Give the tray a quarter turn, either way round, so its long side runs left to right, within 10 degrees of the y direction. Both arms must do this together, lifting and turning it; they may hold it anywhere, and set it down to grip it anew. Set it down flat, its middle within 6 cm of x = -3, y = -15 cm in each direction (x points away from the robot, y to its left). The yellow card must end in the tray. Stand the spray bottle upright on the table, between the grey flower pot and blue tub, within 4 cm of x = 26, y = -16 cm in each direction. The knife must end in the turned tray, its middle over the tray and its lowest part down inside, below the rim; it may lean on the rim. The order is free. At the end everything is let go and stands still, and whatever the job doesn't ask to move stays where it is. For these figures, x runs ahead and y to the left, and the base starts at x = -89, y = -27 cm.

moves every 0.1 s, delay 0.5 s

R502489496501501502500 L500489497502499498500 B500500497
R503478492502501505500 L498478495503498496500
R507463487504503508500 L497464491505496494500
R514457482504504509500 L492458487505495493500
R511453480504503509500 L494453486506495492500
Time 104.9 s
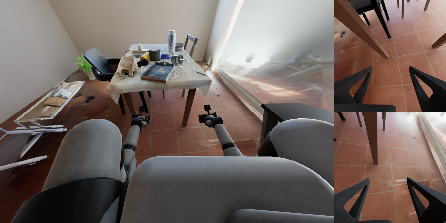C546 R584653384512566574598478503089e576600266 L446655382487567573598522497089e456601264

R509453480504502509500 L496452486506496492500
R508450482505499508500 L496451488506496494500e511506488
R508449483505497506500 L498450490507497495500e512505493
R508449484505495504500 L502449493507499495500
R508448486505493503500 L501449494506500496500
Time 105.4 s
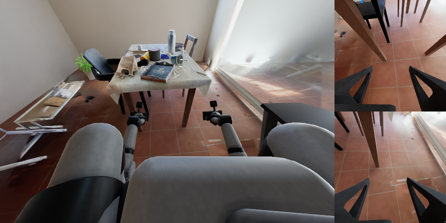C546 R588637378510563577599488497089e578602259 L447639379491562578599512503089e456604259

R508448487505492502500 L503448497506502497500
R507447488505491501500 L503446500507503499500
R506445488505490501500 L503442504508503500500
R508443487506489500500 L503442505507503500500
R508442486506488500500 L503442506506503500500
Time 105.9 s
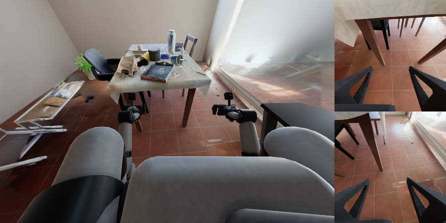C546 R593611370502557582600499499089e581602253 L446614374492553584600502508089e459605255

R507445485505488500500 L502442508506502500500
R506446484504488500500e532474497 L503442510506502500500
R506445482504487500500e533471494 L503442511506502500500e489480534
R507448482504487500500 L503444511505502500500e489478533
R510453482503489501500 L499448511504501501500
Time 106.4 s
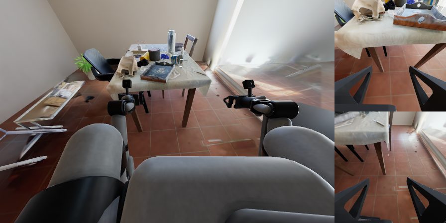C546 R599585362488550586599501513089e591597251 L447589374496545589600500504089e457603261

R505463486502491501500 L498460508
R505471490502493501500e517478493 L499469506503501500500
R501485495501495501500e511486493 L499484503
R502495498 L498494501
hold
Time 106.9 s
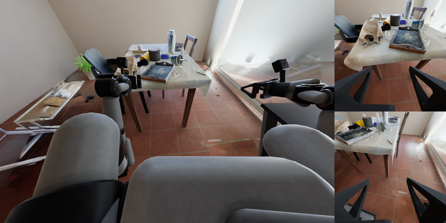C546 R604559353471544585595500533089e604586250 L449563379500537593600499500089e454596275

hold
hold
hold
hold
hold
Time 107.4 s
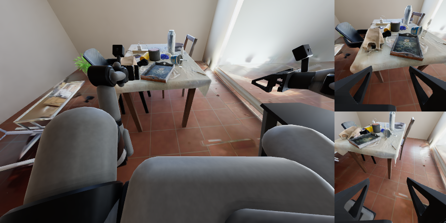C546 R605549350463542583591500541089e610579248 L449554381500534594600501500089e453591281

hold
Le487496497
Le473491493
L495499499e469489491
L494500499499497502500e479489490
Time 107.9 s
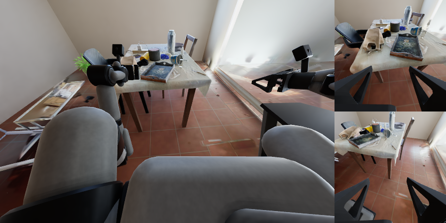C546 R605549350463541583591500540089e610579248 L449553381500534594600500500089e452590281

L493500500500497501500e486487487
L491499500500497501500e487484484
R498497500 L495502499e486483483
R498499501 L498501500e488482483
R498501500 L499504500e490481482
Le491481484
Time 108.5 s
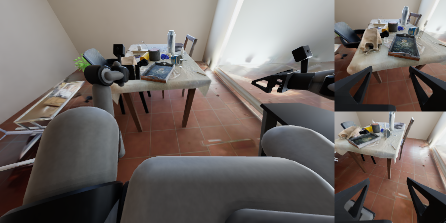C546 R606550350464541584592499540089e610579247 L450553381503533594600499498089e445588279

Le492482485
R499502500 L501502499e493483485
R500503500 L500503499e493483485
R500502500 L500503500e493483485
R500502500 L501502500e493482486
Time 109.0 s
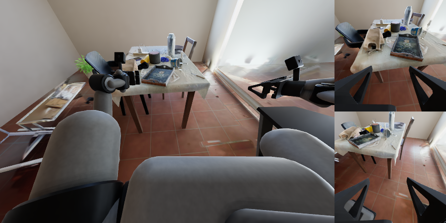C546 R606561346464541583592500540089e607586240 L448564378500534594600500500089e441594270

L500502499e493482487
Le493482487
L500502500e494482488
R499502499 L500503500e494481488
Le493481489
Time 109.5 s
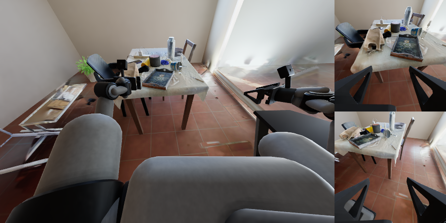C546 R605566352463541583591500541089e605587242 L448569383500534594600500500089e438592270

Le493481490
R500502500 L500502500e494480489
R500503499 L501504499e495478489
Le494479491
Le494479492
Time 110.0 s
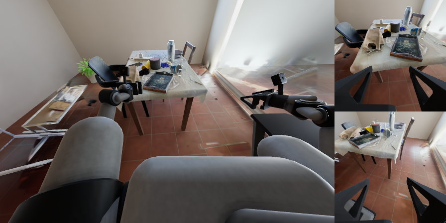C546 R607577353463541583592500540089e604592239 L450580385501534594600500499089e437596267

R501503500 L500502500e494480492
R501504499 L500503499e495480492
R502503500 Le495480493
Le495479494
Le495479495
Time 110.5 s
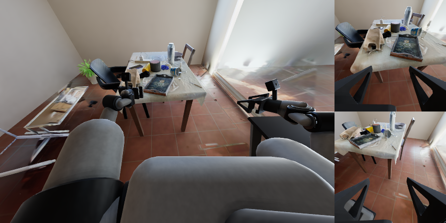C546 R604582351463541583591499541089e601592234 L448585382500534594600500500089e434594261

Le495479495
Le496479495
Le496479496
Le496479496
Le496478497
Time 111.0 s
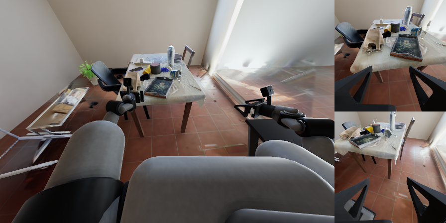C546 R604588353462541583591500542089e599592233 L447591383500534594600500501089e432592259

Le496478498
Le496478498
Le496478499
Le496478499
Le497478500
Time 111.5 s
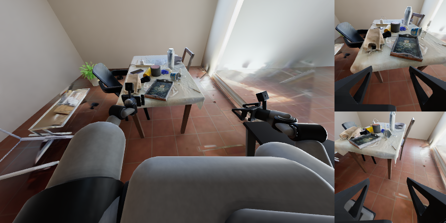C546 R605596348464541584592500539089e596594226 L449599382502534594600500498089e429592256

Le497478500
Le497477501
Le497477502
Le497476503
Le497476503
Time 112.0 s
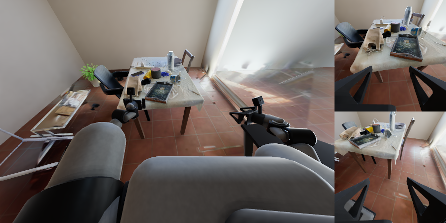C546 R605600356463541583591500541089e597592233 L448604387500534594600500500089e429588261

L499498501e498475504
Le498476504
hold
hold
R499503500 L500503500
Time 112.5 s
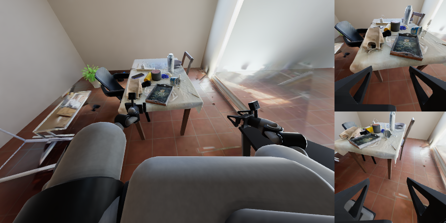C546 R604610348465541584592500538089e591595223 L448615383503535594600499497089e424589257

R499505499 L501506499
R500504499 L501504500
L500501500
hold
hold
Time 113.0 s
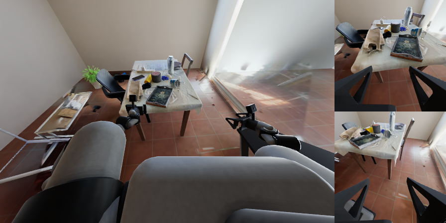C546 R604615351463541583591500541089e593595226 L447618383500534594600500500089e425588257

hold
hold
hold
hold
B505502500
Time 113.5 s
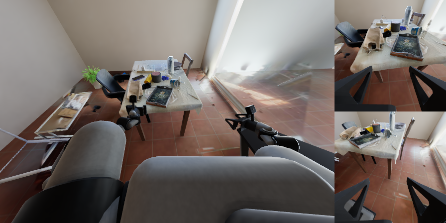C546 R603618351463541583592500540089e592597226 L447622383501534594600500499089e425590258

B509504500
B514505501
B517507500
R500498501 B518507500
B518507500
B518507500
B518507500
B518508500
B518508500
B519508500
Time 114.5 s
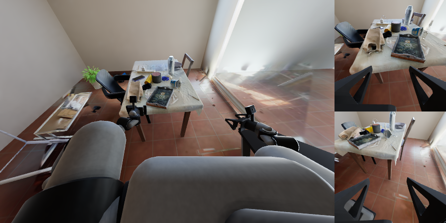C547 R602620343464541584592500540089e590599218 L445624376501534594600500499089e423592252

B519507500
B519507500
B518507500
B518507500
B518507500
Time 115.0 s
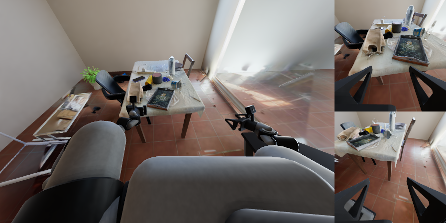C546 R607613350462541583591500541089e597592225 L450617380500534594600500501089e429585255

B518507500
B518508500
B518508500
B518508500
B518507500
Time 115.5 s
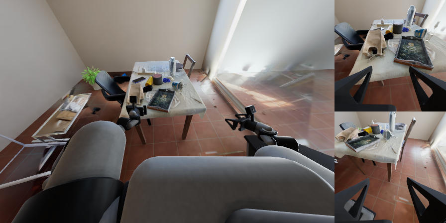C546 R605616351463541583591500541089e594595225 L448620382500534594600500500089e427588257

B518507500
B518507500
B518507500
B518507500
B519507500
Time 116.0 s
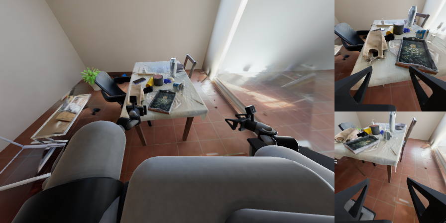C546 R603618350463541583592500540089e593597225 L447622383501534594600500499089e425590258

B519508500
B519508500
B518508500
B518507500
B518507500
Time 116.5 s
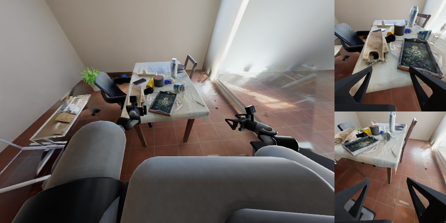C546 R606613350463541583591500541089e596593225 L449617381500534594600500500089e428585256

B518507500
B518507500
B518508500
B518508500
B518508500
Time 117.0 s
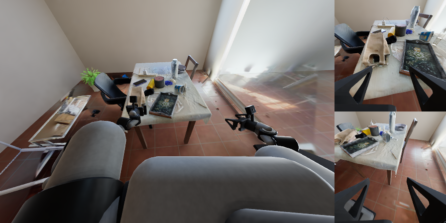C546 R602619348463541583591500540089e592598223 L446623380501534594600500500089e424591256

B518507500
B518507500
B518507500
B518507500
B519507500
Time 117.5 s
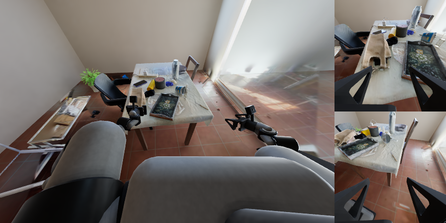C546 R610620351464541584592500539089e598599226 L454624385502534594600500498089e430592261

B519507500
B519507500
B518508500
B518508500
B518508500
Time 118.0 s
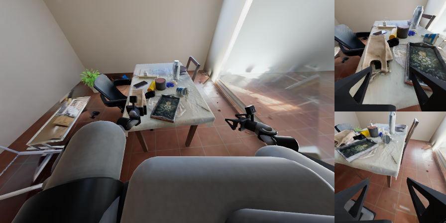C546 R606614352464541583592500540089e594593227 L449617385501534594600500499089e427585260

B518507500
B518507500
B518507500
B518507500
B518507500
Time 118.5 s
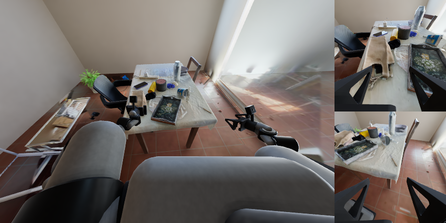C546 R607616353462541583591500542089e598596228 L449620382499534594600500501089e430588257

B518507500
B518508500
B518508500
B518508500
B519507500
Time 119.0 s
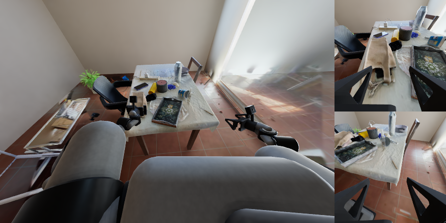C546 R605616352463541583591500541089e594596227 L448620384500534594600500500089e426588259

B519507500
B519507500
B518507500
B518507500
B518508500
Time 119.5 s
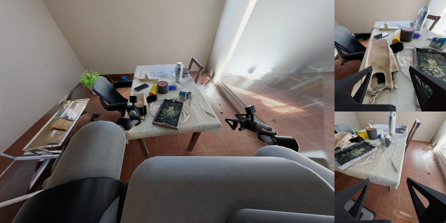C546 R605619350462541583591500542089e596598225 L448623380499534594600500501089e428591255

B518508500
B518508500
B518507500
B518507500
B518507500
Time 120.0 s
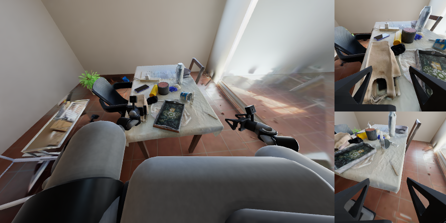C546 R604618353463541583591500541089e595597228 L448621384500534594600500500089e427589259

B518507500
B518507500
B518507500
B518508500
B519508500
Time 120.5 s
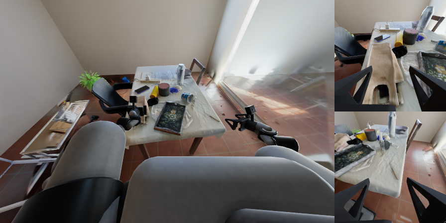C546 R605618352462541583591500541089e596598227 L448622382500534594600500501089e428590257

B519508500
B519507500
B518507500
B518507500
B518507500
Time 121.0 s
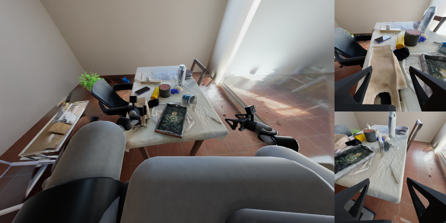C546 R604617351463541583591500541089e594597226 L447621382500534594600500500089e426589257

B518507500
B518507500
B518508500
B518508500
B518508500
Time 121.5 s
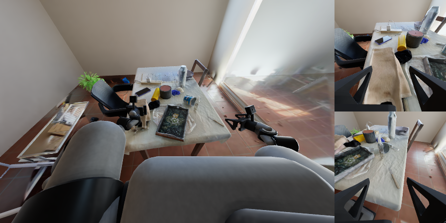C546 R604615352463541583591500541089e594594227 L447619383500534594600500500089e426587258

B518507500
B518507500
B518507500
B519507500
B519507500
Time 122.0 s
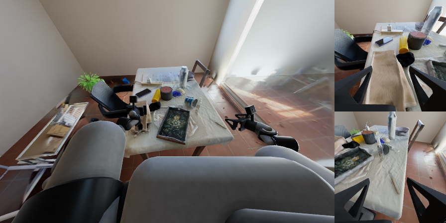C546 R603616352463541583591500541089e593595227 L447620384500534594600500500089e426588259

B519507500
B518508500
B518508500
B518508500
B518507500
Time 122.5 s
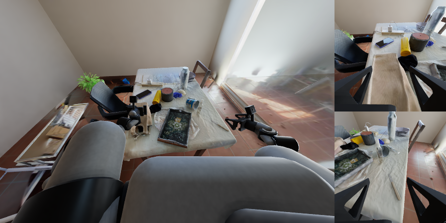C546 R606620351463541583591500541089e595599226 L449624383500534594600500500089e427592258

B518507500
B518507500
B518507500
B518507500
B518508500
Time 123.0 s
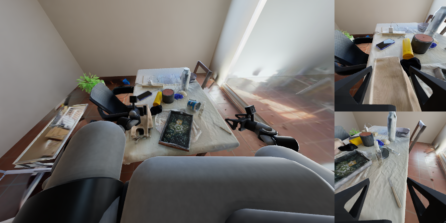C546 R604619350463541583591500541089e594598225 L448622381500534594600500500089e427590256

B514506500
B509504500
B505502500
hold
hold
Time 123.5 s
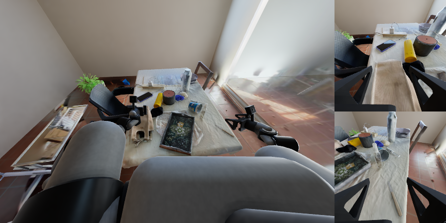C546 R604617347464541584592500540089e593597222 L448621381501534594600500499089e425589256

hold
R495500503 L510500497498501500500
R491501506499499500500 L521500494496503501500
R486502509499498499495 L533500490495504500489e520519493
R487500511499498499495 L536502488494504500489e524522492
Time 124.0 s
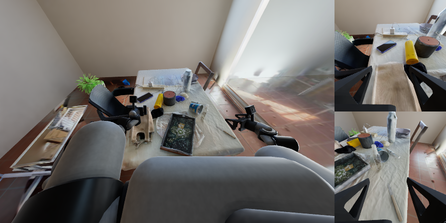C546 R604619349463541583592500540089e593598224 L447623381501534594600500499089e426592256

R488500510 L532503489495503499495
R487500511499498499500 L532502490495504499493
R484501513499497498500 L533501490495504500492
R483500514499497498500 L537501489495505500495e524515498
R484499514499497498491 L536502488494504500492
R484501514499497498491 L539502487494505499492
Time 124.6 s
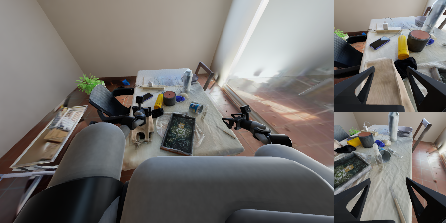C546 R600621352462543582591501541084e594599226 L459624377505542591600502493077e432597255

R484502514499497499495 L537500489494504499500
R486502513 L533499490495503500493e527512501
R486501513499498499500 L536500489495504500493
R487501512499498498500 L537501488494505499500
R490500511499498498494 L530499491495504500493e525507502
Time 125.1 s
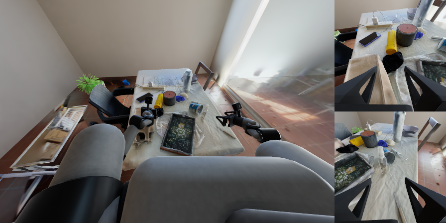C546 R591623358459545580589501546078e596598232 L475625372512550586599502485064e440602254

R493500508499499499494 L524497494497502500493e525507501
R495500506 L524497493497503499500
R495500505499499499500 L520501493496503499500
R496500504 L514499496e518504499
R497500504 L511497497499501500500e521505497
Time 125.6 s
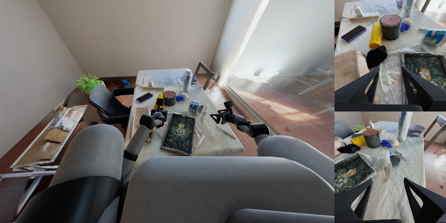C546 R584625363456546577587501549074e597598238 L491627367517559579597502478052e450607256

R497500503 L513499496
R497500503 L512500496498501499500
R498499503 L510500497
R497500503500499499500 L508499497498501500500e517503497
R497500503 L508499497e519503496
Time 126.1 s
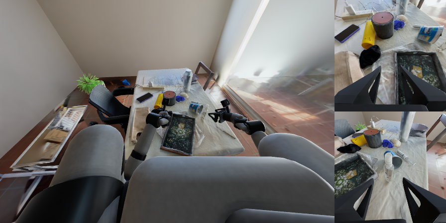C546 R581625366456548576586500550069e597597241 L499626364519562576597502474046e458609256

R499499502 L508499497
R499498501 L506499498
R500499501 L501499499
L502499499
L502499499
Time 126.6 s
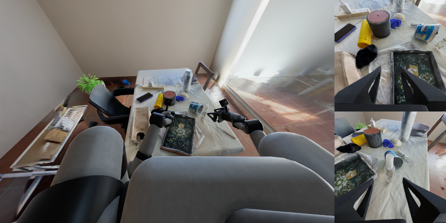C546 R580626367455548575586500551069e597597242 L503627363520564574596502472046e463610256

R499498501
hold
hold
hold
hold
hold
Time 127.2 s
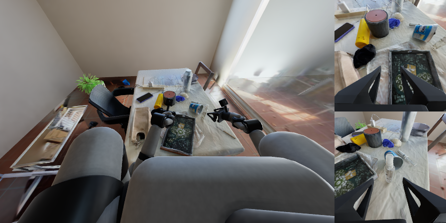C546 R580626367455549575586500551069e597597243 L505627363521564574596501472046e466611255

hold
R495505508
R491511516
R490512520
R494506520
R495503517
R495502514
R497501508
R498500507
R498501507
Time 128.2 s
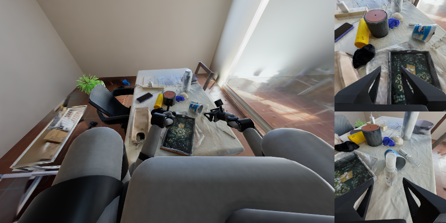C546 R576631372455550574586500552069e596598248 L505627362521564574596500472046e466611255

R497502507
R497501507
R498501507
R497501507
R499499505
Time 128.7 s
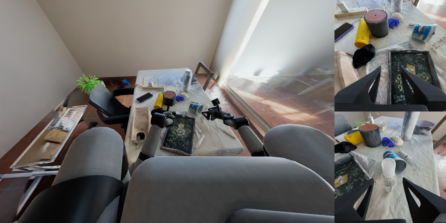C546 R574634377455549575586500552069e594598253 L505627362521564574596500472046e466611255

R500498503500501500460
R501497502500501500460
R500498501500500500460
R500499500500500500465
R500499500500500500467
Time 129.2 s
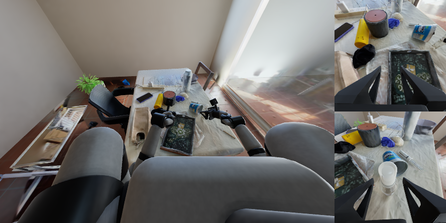C546 R573636380455549575586500552069e593598256 L505627362521564574596500472046e466611255

R500499500500500501467
R500499500500500500467
hold
hold
hold
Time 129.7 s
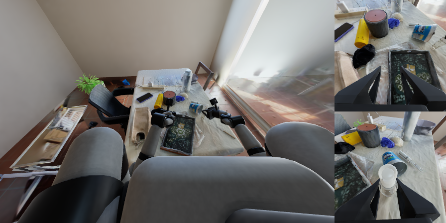C546 R573635381455549575586500551033e593598257 L505627362521564574596500472046e466611255

hold
R500487500
R500475500
R500458500
R503444502
R497441507502501499490
R489441512502502500490
R479460518502503500490
R473475523503503500490
R467489523502503500490
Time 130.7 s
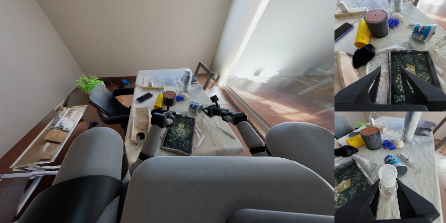C546 R572627380455550573586502552033e594597257 L505627362521564574596500472046e466611255

R471495523500504500490
R472494524501504500490
R470491525502504500490
R482492515501503500490
R482493515501502501490
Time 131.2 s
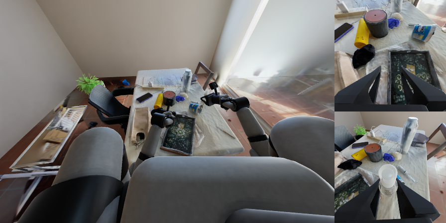C546 R563608387458549576588500548033e593594266 L505627362521564574596500472046e466611255

R478496519501504500490
R470495524501504500490
R477492515
R482494516502502500490
R479502519501504499490
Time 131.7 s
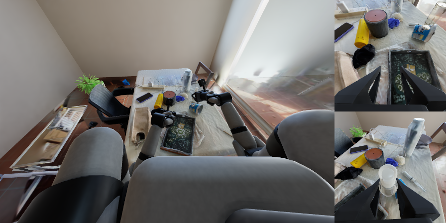C546 R550609396462549578590501543033e583595276 L505627362521564574596500472046e466611255

R470504522501504500490
R475511517
R485520513502502501490
R490529509
R494532505
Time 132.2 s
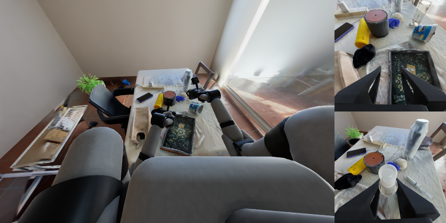C546 R541610405467550580593500538033e574593284 L505627362521564574596500472046e466611255

R495525502
R498520500
R499516500
R499514499
R500510500
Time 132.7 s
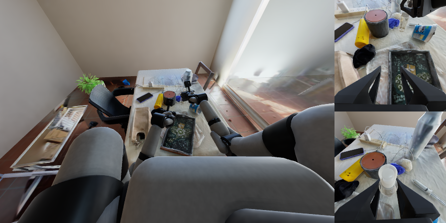C546 R532621412470549582594500535033e565592289 L505627362521564574596500472046e466611255

R500507500
R499506500
R499506500
R500507500
R501507500
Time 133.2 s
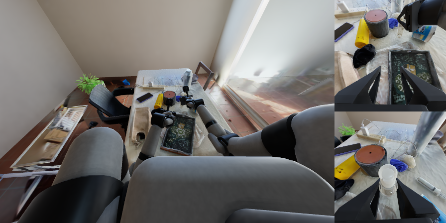C546 R531630412470549582594499534033e562592289 L505627362521564574596500472046e466611255

R501504501
hold
hold
R502500500
R502500500
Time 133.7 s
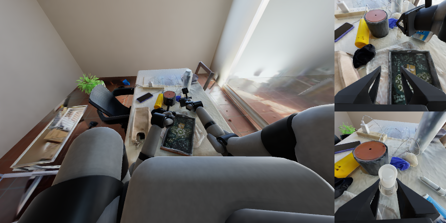C546 R530634412470549582594499535033e561592289 L505627362521564574596500472046e466611255

R502499500
hold
hold
hold
R501499500500500500529
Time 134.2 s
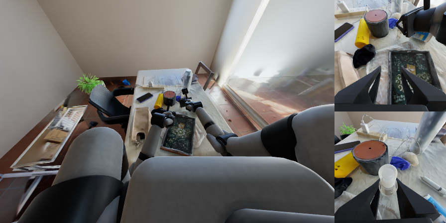C546 R530635412470548582594500535033e561592289 L505627362521564574596500472046e466611255

R501500500500500499529
R500500500500500499526
R500499500500500500507
hold
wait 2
R503492489 L499501499
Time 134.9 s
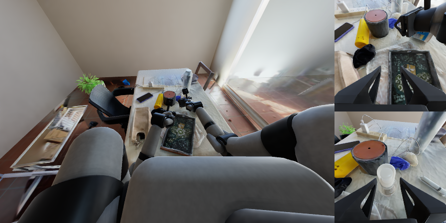C546 R531635412470548582594499535057e561592289 L505627362521564574596500472046e466611255

R507485479 L499503497
R511484470499497499500 L498504496499500500496
R511489466497495497500 L498504497e509502493
R510493470497494497500 L498504497e510502493
R503499475496489496500 L499506495498500500500
R499504477495483495500 L499506495
R499506480494481494500 L498507494
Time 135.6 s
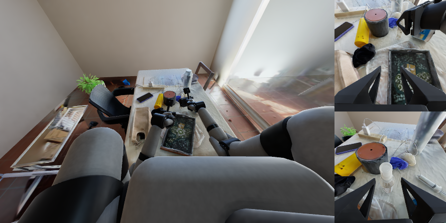C546 R533630407469548582594500535061e565595285 L505627362521565573596500472046e466611254

R501503485495481493500 L497510493499501500500
R498501489495481493500 L497511492498501501500e503501489
R498504489495481493500 L497511492e505501489
R500507490495481493492 L497511492
R501508490495482493492 L498509493499500500500
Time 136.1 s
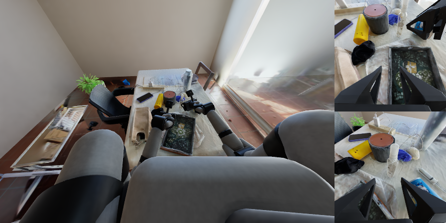C546 R536631394458556572586498551061e578596277 L504630360521566572596500472042e468612251

R500506491496482493489 L497507495
R499504492496483494494 L497506496
R500503494497489495500 L497505496499500501500
R501502496498491496494 L497503497
R499503494498490496494 L498503498
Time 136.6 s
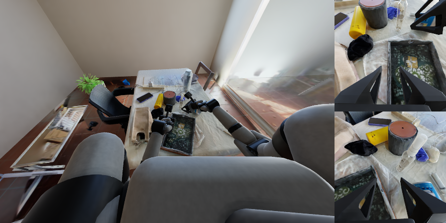C546 R534634387443566549564497577055e587587281 L504635356522567570596499471042e469613247

R500504494497490496500 L497504497
R500501496498492497500 L497504497
R500501497498493497500 L497504498
R498502496498492497500 L497503498499501501500
R498501497499494498500 L497503498
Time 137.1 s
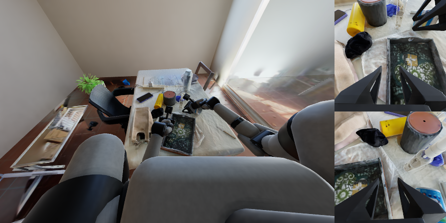C546 R533637384439573532544498590042e589581285 L504637355522568570596499471042e469613245

R498498500 L497502499e502499498
R498498500 L497500501e503499498
R498499499 L497501500
R498499499
R498499499 L498499500
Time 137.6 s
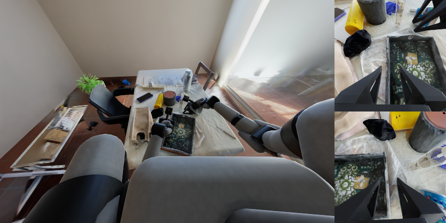C546 R534639381440577521533500595040e589578288 L504639353523569569595499470042e468613244

R499498500
R499498501
hold
hold
hold
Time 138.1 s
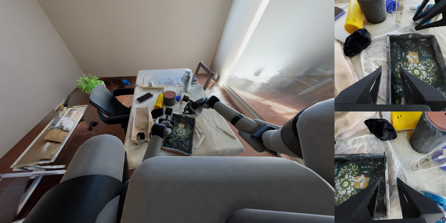C546 R534639381440577520531500595040e589577288 L503639353522569569595500469042e468613244

hold
R495508501500500500495 L498508498500499500494
R489516502500499500495 L497516496500499500494
R485519502499499500494 L497521494500499500494
R485516501 L498520493
R487513501 L498516494
R491510502 L498513495
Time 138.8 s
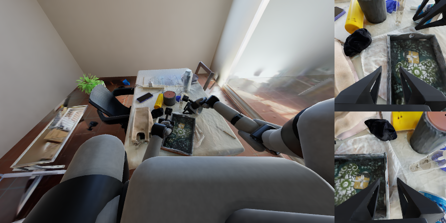C546 R533639381440577520531499595040e588577288 L503639353522569569595500470041e469613243

R495507501 L498509497
R497506501 L498507498
R497506501 L499507498
R496507502 L499508497500499501500
R496506502501500500500 L499508496
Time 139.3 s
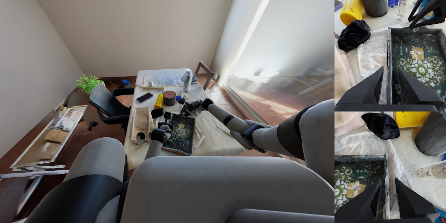C546 R528647382440578518529500596033e582580291 L502647351521569570596499471034e469613239

R496506502 L498508497
R497505502 L498506499
R499502502 L498503499
R501499503 L499501499
R502499503
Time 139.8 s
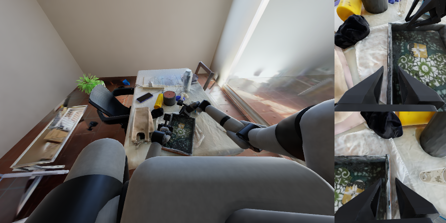C546 R525650382440578517528501596033e579581292 L501650350521569570596499472034e469613238

R502499502
R502499503
R502499501
R501499501
hold
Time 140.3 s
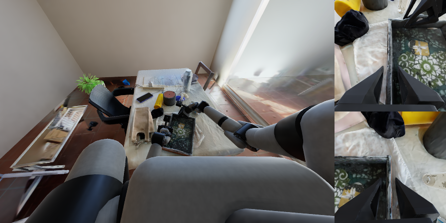C546 R524652382440578516526500596033e577581293 L501652350521569569596499472034e469613237

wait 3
R500499500500500500467 L500499500500500500467
R500499500500500500467 L500499500500500500467
R500499500500500500481 L500499500500500500481
R501499501500500500491 L501499500500500499492
R501499501500500500491 L501499500500500499492
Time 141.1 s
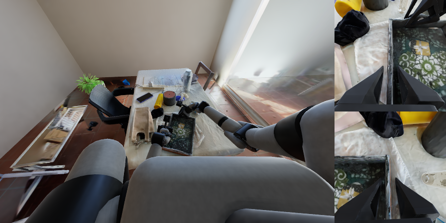C546 R524652383440578517528500596033e577581292 L501652350520569570596500472034e469613237

R500499501500500500491 L501499500500501499492
hold
hold
hold
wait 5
R500492501 L500492501
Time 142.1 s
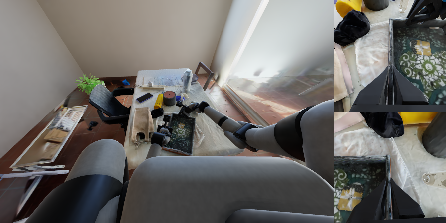C546 R524652382440578517527500596009e577581292 L500652350520569570596500472010e469613237

R500485501 L500486502
R508481500500505500491 L503480505500504500492
R516476501501509500491 L506476510501509500492
R521476502501512501491 L507476515502512500492
R523480501501513501491 L508479516502513500492
R526486498501515501491 L510485516502514501492
R528489497501516500491 L512488516502516500492
R529492495501517500491 L512491517502516501492
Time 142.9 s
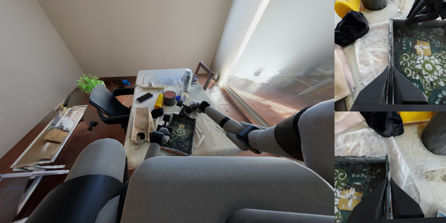C546 R526650381441579519532502595009e580582290 L501650349524570568595499468010e467613238

R529493494501517500491 L513491518502517501492
R530493492501518501491 L514491518502517501492e476482534
R528493490501518501491 L514492517502518501492e478480535
R527493488501518501491 L514491517502518501492
R525493487501518500491 L516492516502519500492
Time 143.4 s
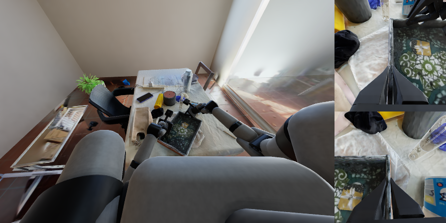C546 R538646379448579534555501583009e589585281 L506646355540570559583498445010e456610249

R524493486501518500491 L516492516502518500492
R522494485501519500491 L516491515502518501492
R519494485501518501491 L516490514503518501492
R517493485502518500491 L516490514503518500492
R516492485502518500491 L516491513503517500492
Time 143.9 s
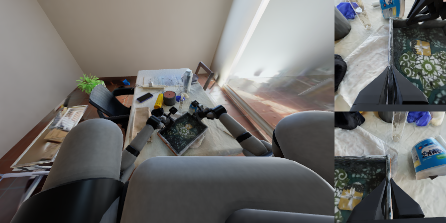C546 R552646373462579548579501561009e592592269 L514646360558569543561498421010e447602264

R514492485502517500491 L516491512502516500492
R511496486502516500491 L514494511502515501492
R510499487502515500491 L514496511503514500492
R506498493502509500491 L509496509503508500492
R506499495502507500491 L510497508502506500492
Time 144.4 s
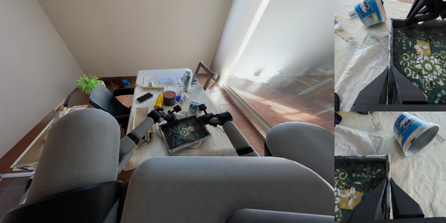C546 R562646363479579557594501534009e586602256 L521646363569569522533497405010e445595276

R506498496502508500491 L510497509502507500492
R505499495502508500491 L509496509503507500492
R503499500502504500491 L506497509503503500492
R503499504 L504497509503501500492
R502498505 L503496509
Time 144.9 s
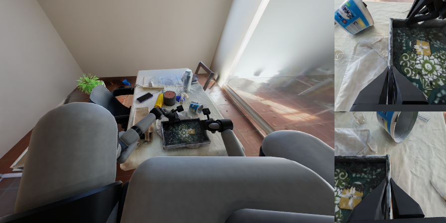C546 R565648355492579560599501512009e576609247 L526648364573569506511497401010e449590284

R501498505e492501500 L502497508
R501500505e491502500 L502498508
R502501504 L502499508
R500501503 L501500508
R500498503 L501499507
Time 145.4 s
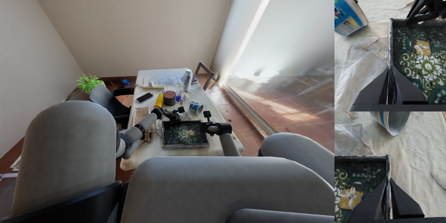C546 R567651352497580560600501504009e572611244 L528652365573569500503497400010e453590287

R500497503 L501499507
R500496503 L501499506502498501492
R500497503 L500499507502498501492
R500497503 L501498507502498501492
R500496503 L501498507502498501492
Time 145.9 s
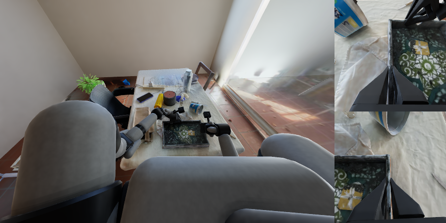C546 R567653353498579561600500504009e569611244 L529652365573568500502498400010e454590288

R500497503 L501498506502498501492
R500497502 L501498506502498501492
R500497503 L501498506502498501492
R500497502501500500523 L501498506502498501524
R500497502501500500523 L500498506502498501524
R500498501500500500519 L501498506502498501520
L502497503
L502497502
L501498501
L501499501
R499490505 L498490501
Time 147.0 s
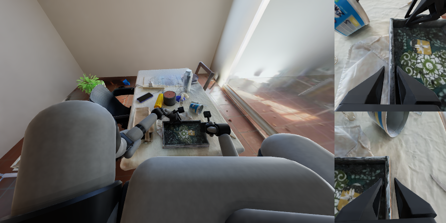C546 R568652354498578563600500504029e569611244 L528653366573568502503499400031e454590288

R499480511 L495481500
R503466520501498500500 L490470499
R507457524501496500500 L482468497499499501500
R518471513499491499500 L473474494499496501500
R526489499498486498500 L467480491499493501500
R527504490497488497500 L470491492498492501500
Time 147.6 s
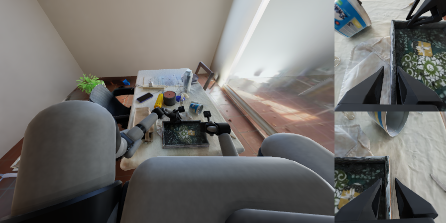C546 R568651354498579561600499504030e570611245 L529650367573568503504500400032e453589288

R525507488496488497500 L467498490497491502516
R524508487496487499500 L466496489498489501516
R527509487496489497500 L468496491499490501510
R526510486495489497505 L467498490498490501515
R526510485495487499505 L467497488497489501514e477493480
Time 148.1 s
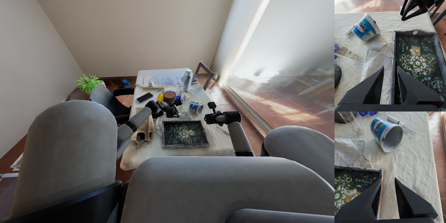C546 R575638360491580560599499517030e582605253 L520634367572568509511502401032e442587284

R528509487496489498500 L470496490498491501508e479492483
R527509487496489497500e527471494 L468497490498491502515
R524510486495487499500e525471495 L468496489498490501514
R528509486495489498500 L470497489498490501508
R525507488496491497500 L476500489498492501512
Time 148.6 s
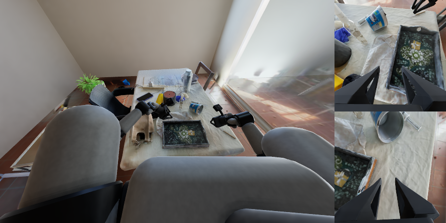C546 R586641355481583553593498537033e598596249 L505630365569569521528501404056e432586275

R518507489497491498500 L482500490498494500512
R518507490497493498500 L483500492498495500507
R515506491497494498500 L486501493498496501500
R511504493498495499500 L490501493498497500500
R510503494498496499500 L492501494499497500506
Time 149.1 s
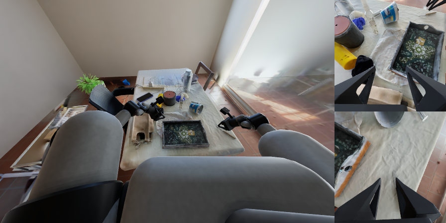C546 R598644351473586543584499554035e610584246 L490626363563571532545501410076e424584267

R509504494498497499500 L492501494499497500506
R509504495498497499500 L493502493e493492496
R508504495499497499505 L493501494498498500500e493491496
R509504494498497499500 L492500496
R505503495 L495500497
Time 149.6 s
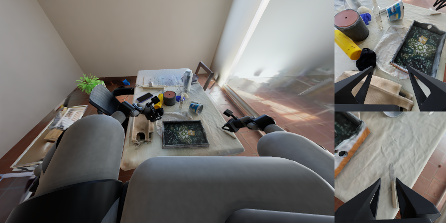C546 R604646348470588538577499563035e613579245 L484625361560571537552501414085e421583263

R504502496 L498501497
R501501498 L501503495
R500501498 L501502495
R500501498 L501502496
R500501498 L500502497
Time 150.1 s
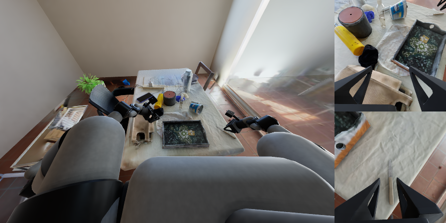C546 R608647346469588535574500567039e615577245 L480624360558572539555501416089e419582261

R500501498 L500502497
L500501498
hold
hold
hold
hold
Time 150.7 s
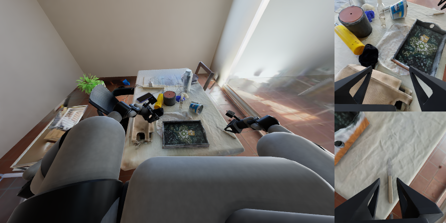C546 R608647346469589534574500567039e615576245 L480624360558572538555500416089e419581261

R502502499
R504504497
R504504497
R503505496500499501500
R504503498
R505504497
R505503497500500499494
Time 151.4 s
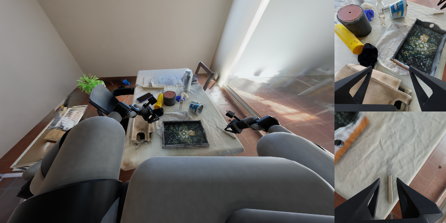C546 R609647346469589534574500567039e615576245 L480625359558572538555500416089e419581261

R505503498500500499494
R505502499
R505503498
R504504497
R504504497
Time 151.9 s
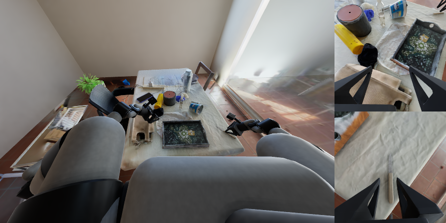C546 R610651343468589533573501568038e615577244 L480625359558572538555499416089e419581261

R503504498
R502504500
R502505499
R501505500
R498506501
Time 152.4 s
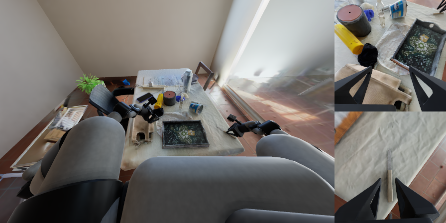C546 R612653342469589533573500568033e614577244 L480625359558572538555499416089e419581261

R498506501
R499504504
R499503505
R499504503
R500500500
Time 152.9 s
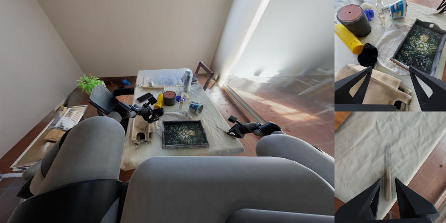C546 R614655341469589533573500568033e614577243 L480625359558572538555499416089e419581261

R500500500
hold
hold
R500500500500500500467
R499499500500500500467
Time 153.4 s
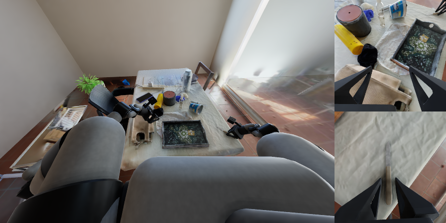C546 R614657341469589533573500569032e614578244 L480625359558572538555499416089e419581261

R500499500500500500481
R499499501500500500489
R499499500500500500489
R499499500500500500489
R499486502
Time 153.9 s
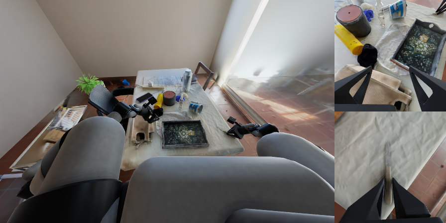C546 R614657342469589533573500569015e614578244 L480625359558572538555499416089e419581261

R498474504
R492457506
R487446509
R474460506
R466481503
R459494498
R474493501
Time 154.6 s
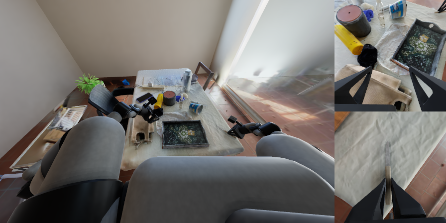C546 R614653341470589533574500568012e614577243 L480625359558572538555499416089e419581261

R475489507
R469493506
R458495504501498501490
R472494505
R476492506
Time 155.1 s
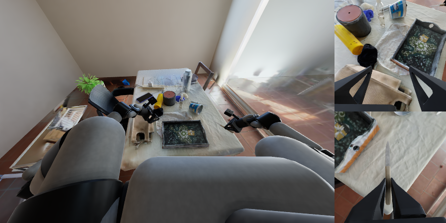C546 R601640343469590531573501569012e616574243 L480625359558572538555499416089e419581261

R470494504
R458494502
R473493504
R475492506
R470494503
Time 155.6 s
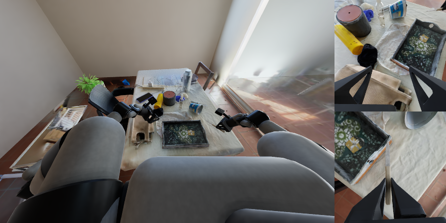C546 R587639344468590531573502569012e614577246 L480625359558572538555499416089e419581261

R458493501e492506513
R473492503e496501511
R475491504
R470494501
R458494498
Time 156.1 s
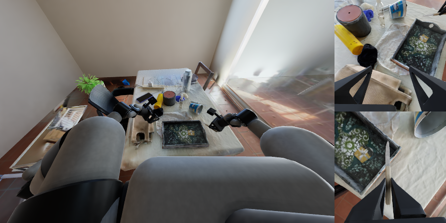C546 R573639344469590531573501569012e611580250 L480625359558572538555499416089e419581261

R472493501
R474491502503499500490e492503511
R469493500e490504512
R460495496
R474494500
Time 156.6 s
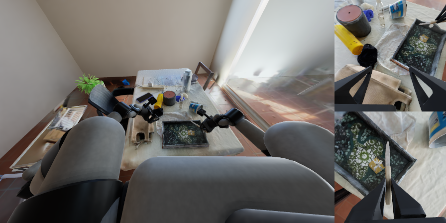C546 R556640342469590531572502569012e607585255 L480625359558572538555499416089e419581261

R475496500
R472500499
R460502495e479509512
R474500499e489502511
R487508503
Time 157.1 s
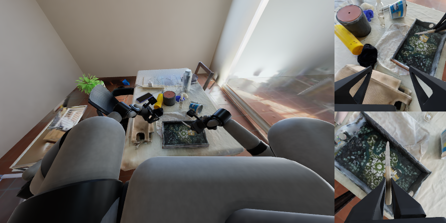C546 R540638340467589532571501570012e600590260 L480625359558572538555499416089e419581261

R492516504
R493521500
R493516500
R495512500
R497510500
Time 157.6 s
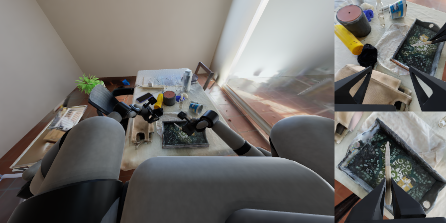C546 R528641338468589532571501570012e593594263 L480625359558572538555499416089e419581261

R498509501
R499508501e502497502
R499507500
R500506500
R502505503
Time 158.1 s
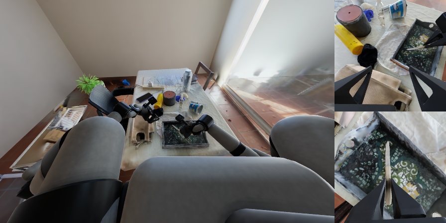C546 R525648339468589533572500570012e591595263 L480625359558572538555499416089e419581261

R500505501
R500502501
hold
R500498502
R500498502
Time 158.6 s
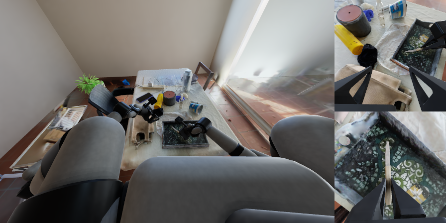C546 R524653338468589533572500569012e590595263 L480625359558572538555499416089e419581261

R500498502
R501498501
R500499501
hold
hold
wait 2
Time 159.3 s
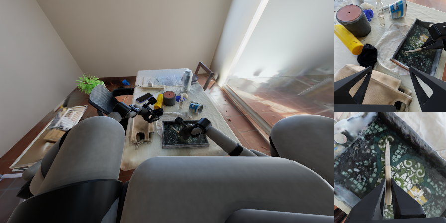C546 R525654339468589533572500569012e591595263 L480625359558572538555499416089e419581261

R500499500500499500521
R500499500500499500521
R500499500500500501517
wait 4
R500487499
R500475499
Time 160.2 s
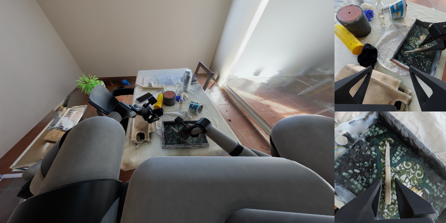C546 R524654339468589534571499570031e591595264 L480625359558572538555499416089e419581261

R506459503502500501500
R513450508504500503500
R523451510506501504537
R527455509507501505537
R522467505505500504540e527477494
R515478501503499504526e523477496
R510488502502500501515
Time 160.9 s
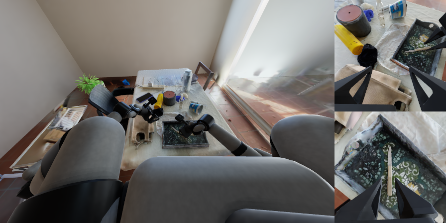C546 R525644338465588533571501571031e593593263 L480625359558572538555499416089e419581261

R506492504
R499497500
R499497500
R499497500
R498497500
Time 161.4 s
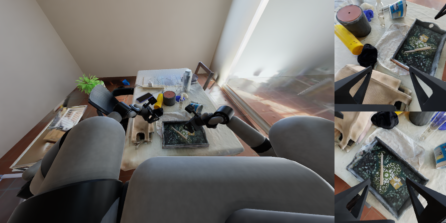C546 R535627342460582540571501570086e604586261 L480625359558572538555499416089e419581261

R499498500
R500498500
R499498500
hold
hold
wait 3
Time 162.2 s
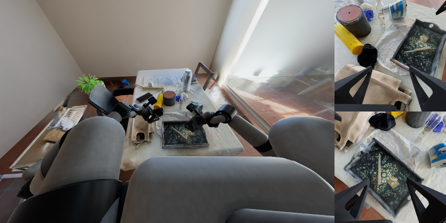C546 R536626342460582541571500570088e605584261 L480625359558572538555499416089e419581261

hold
hold
hold
hold
hold
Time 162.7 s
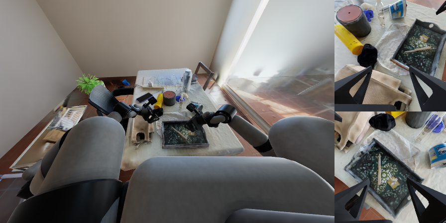C546 R536626343460582541572500570088e604585261 L480625359558572538555499416089e419581261

hold
hold
hold
hold
hold
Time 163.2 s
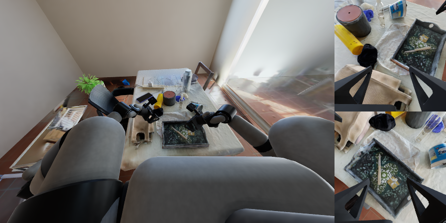C546 R536626343460582542572500570088e604585261 L480625359558572538555499416089e419581261

done
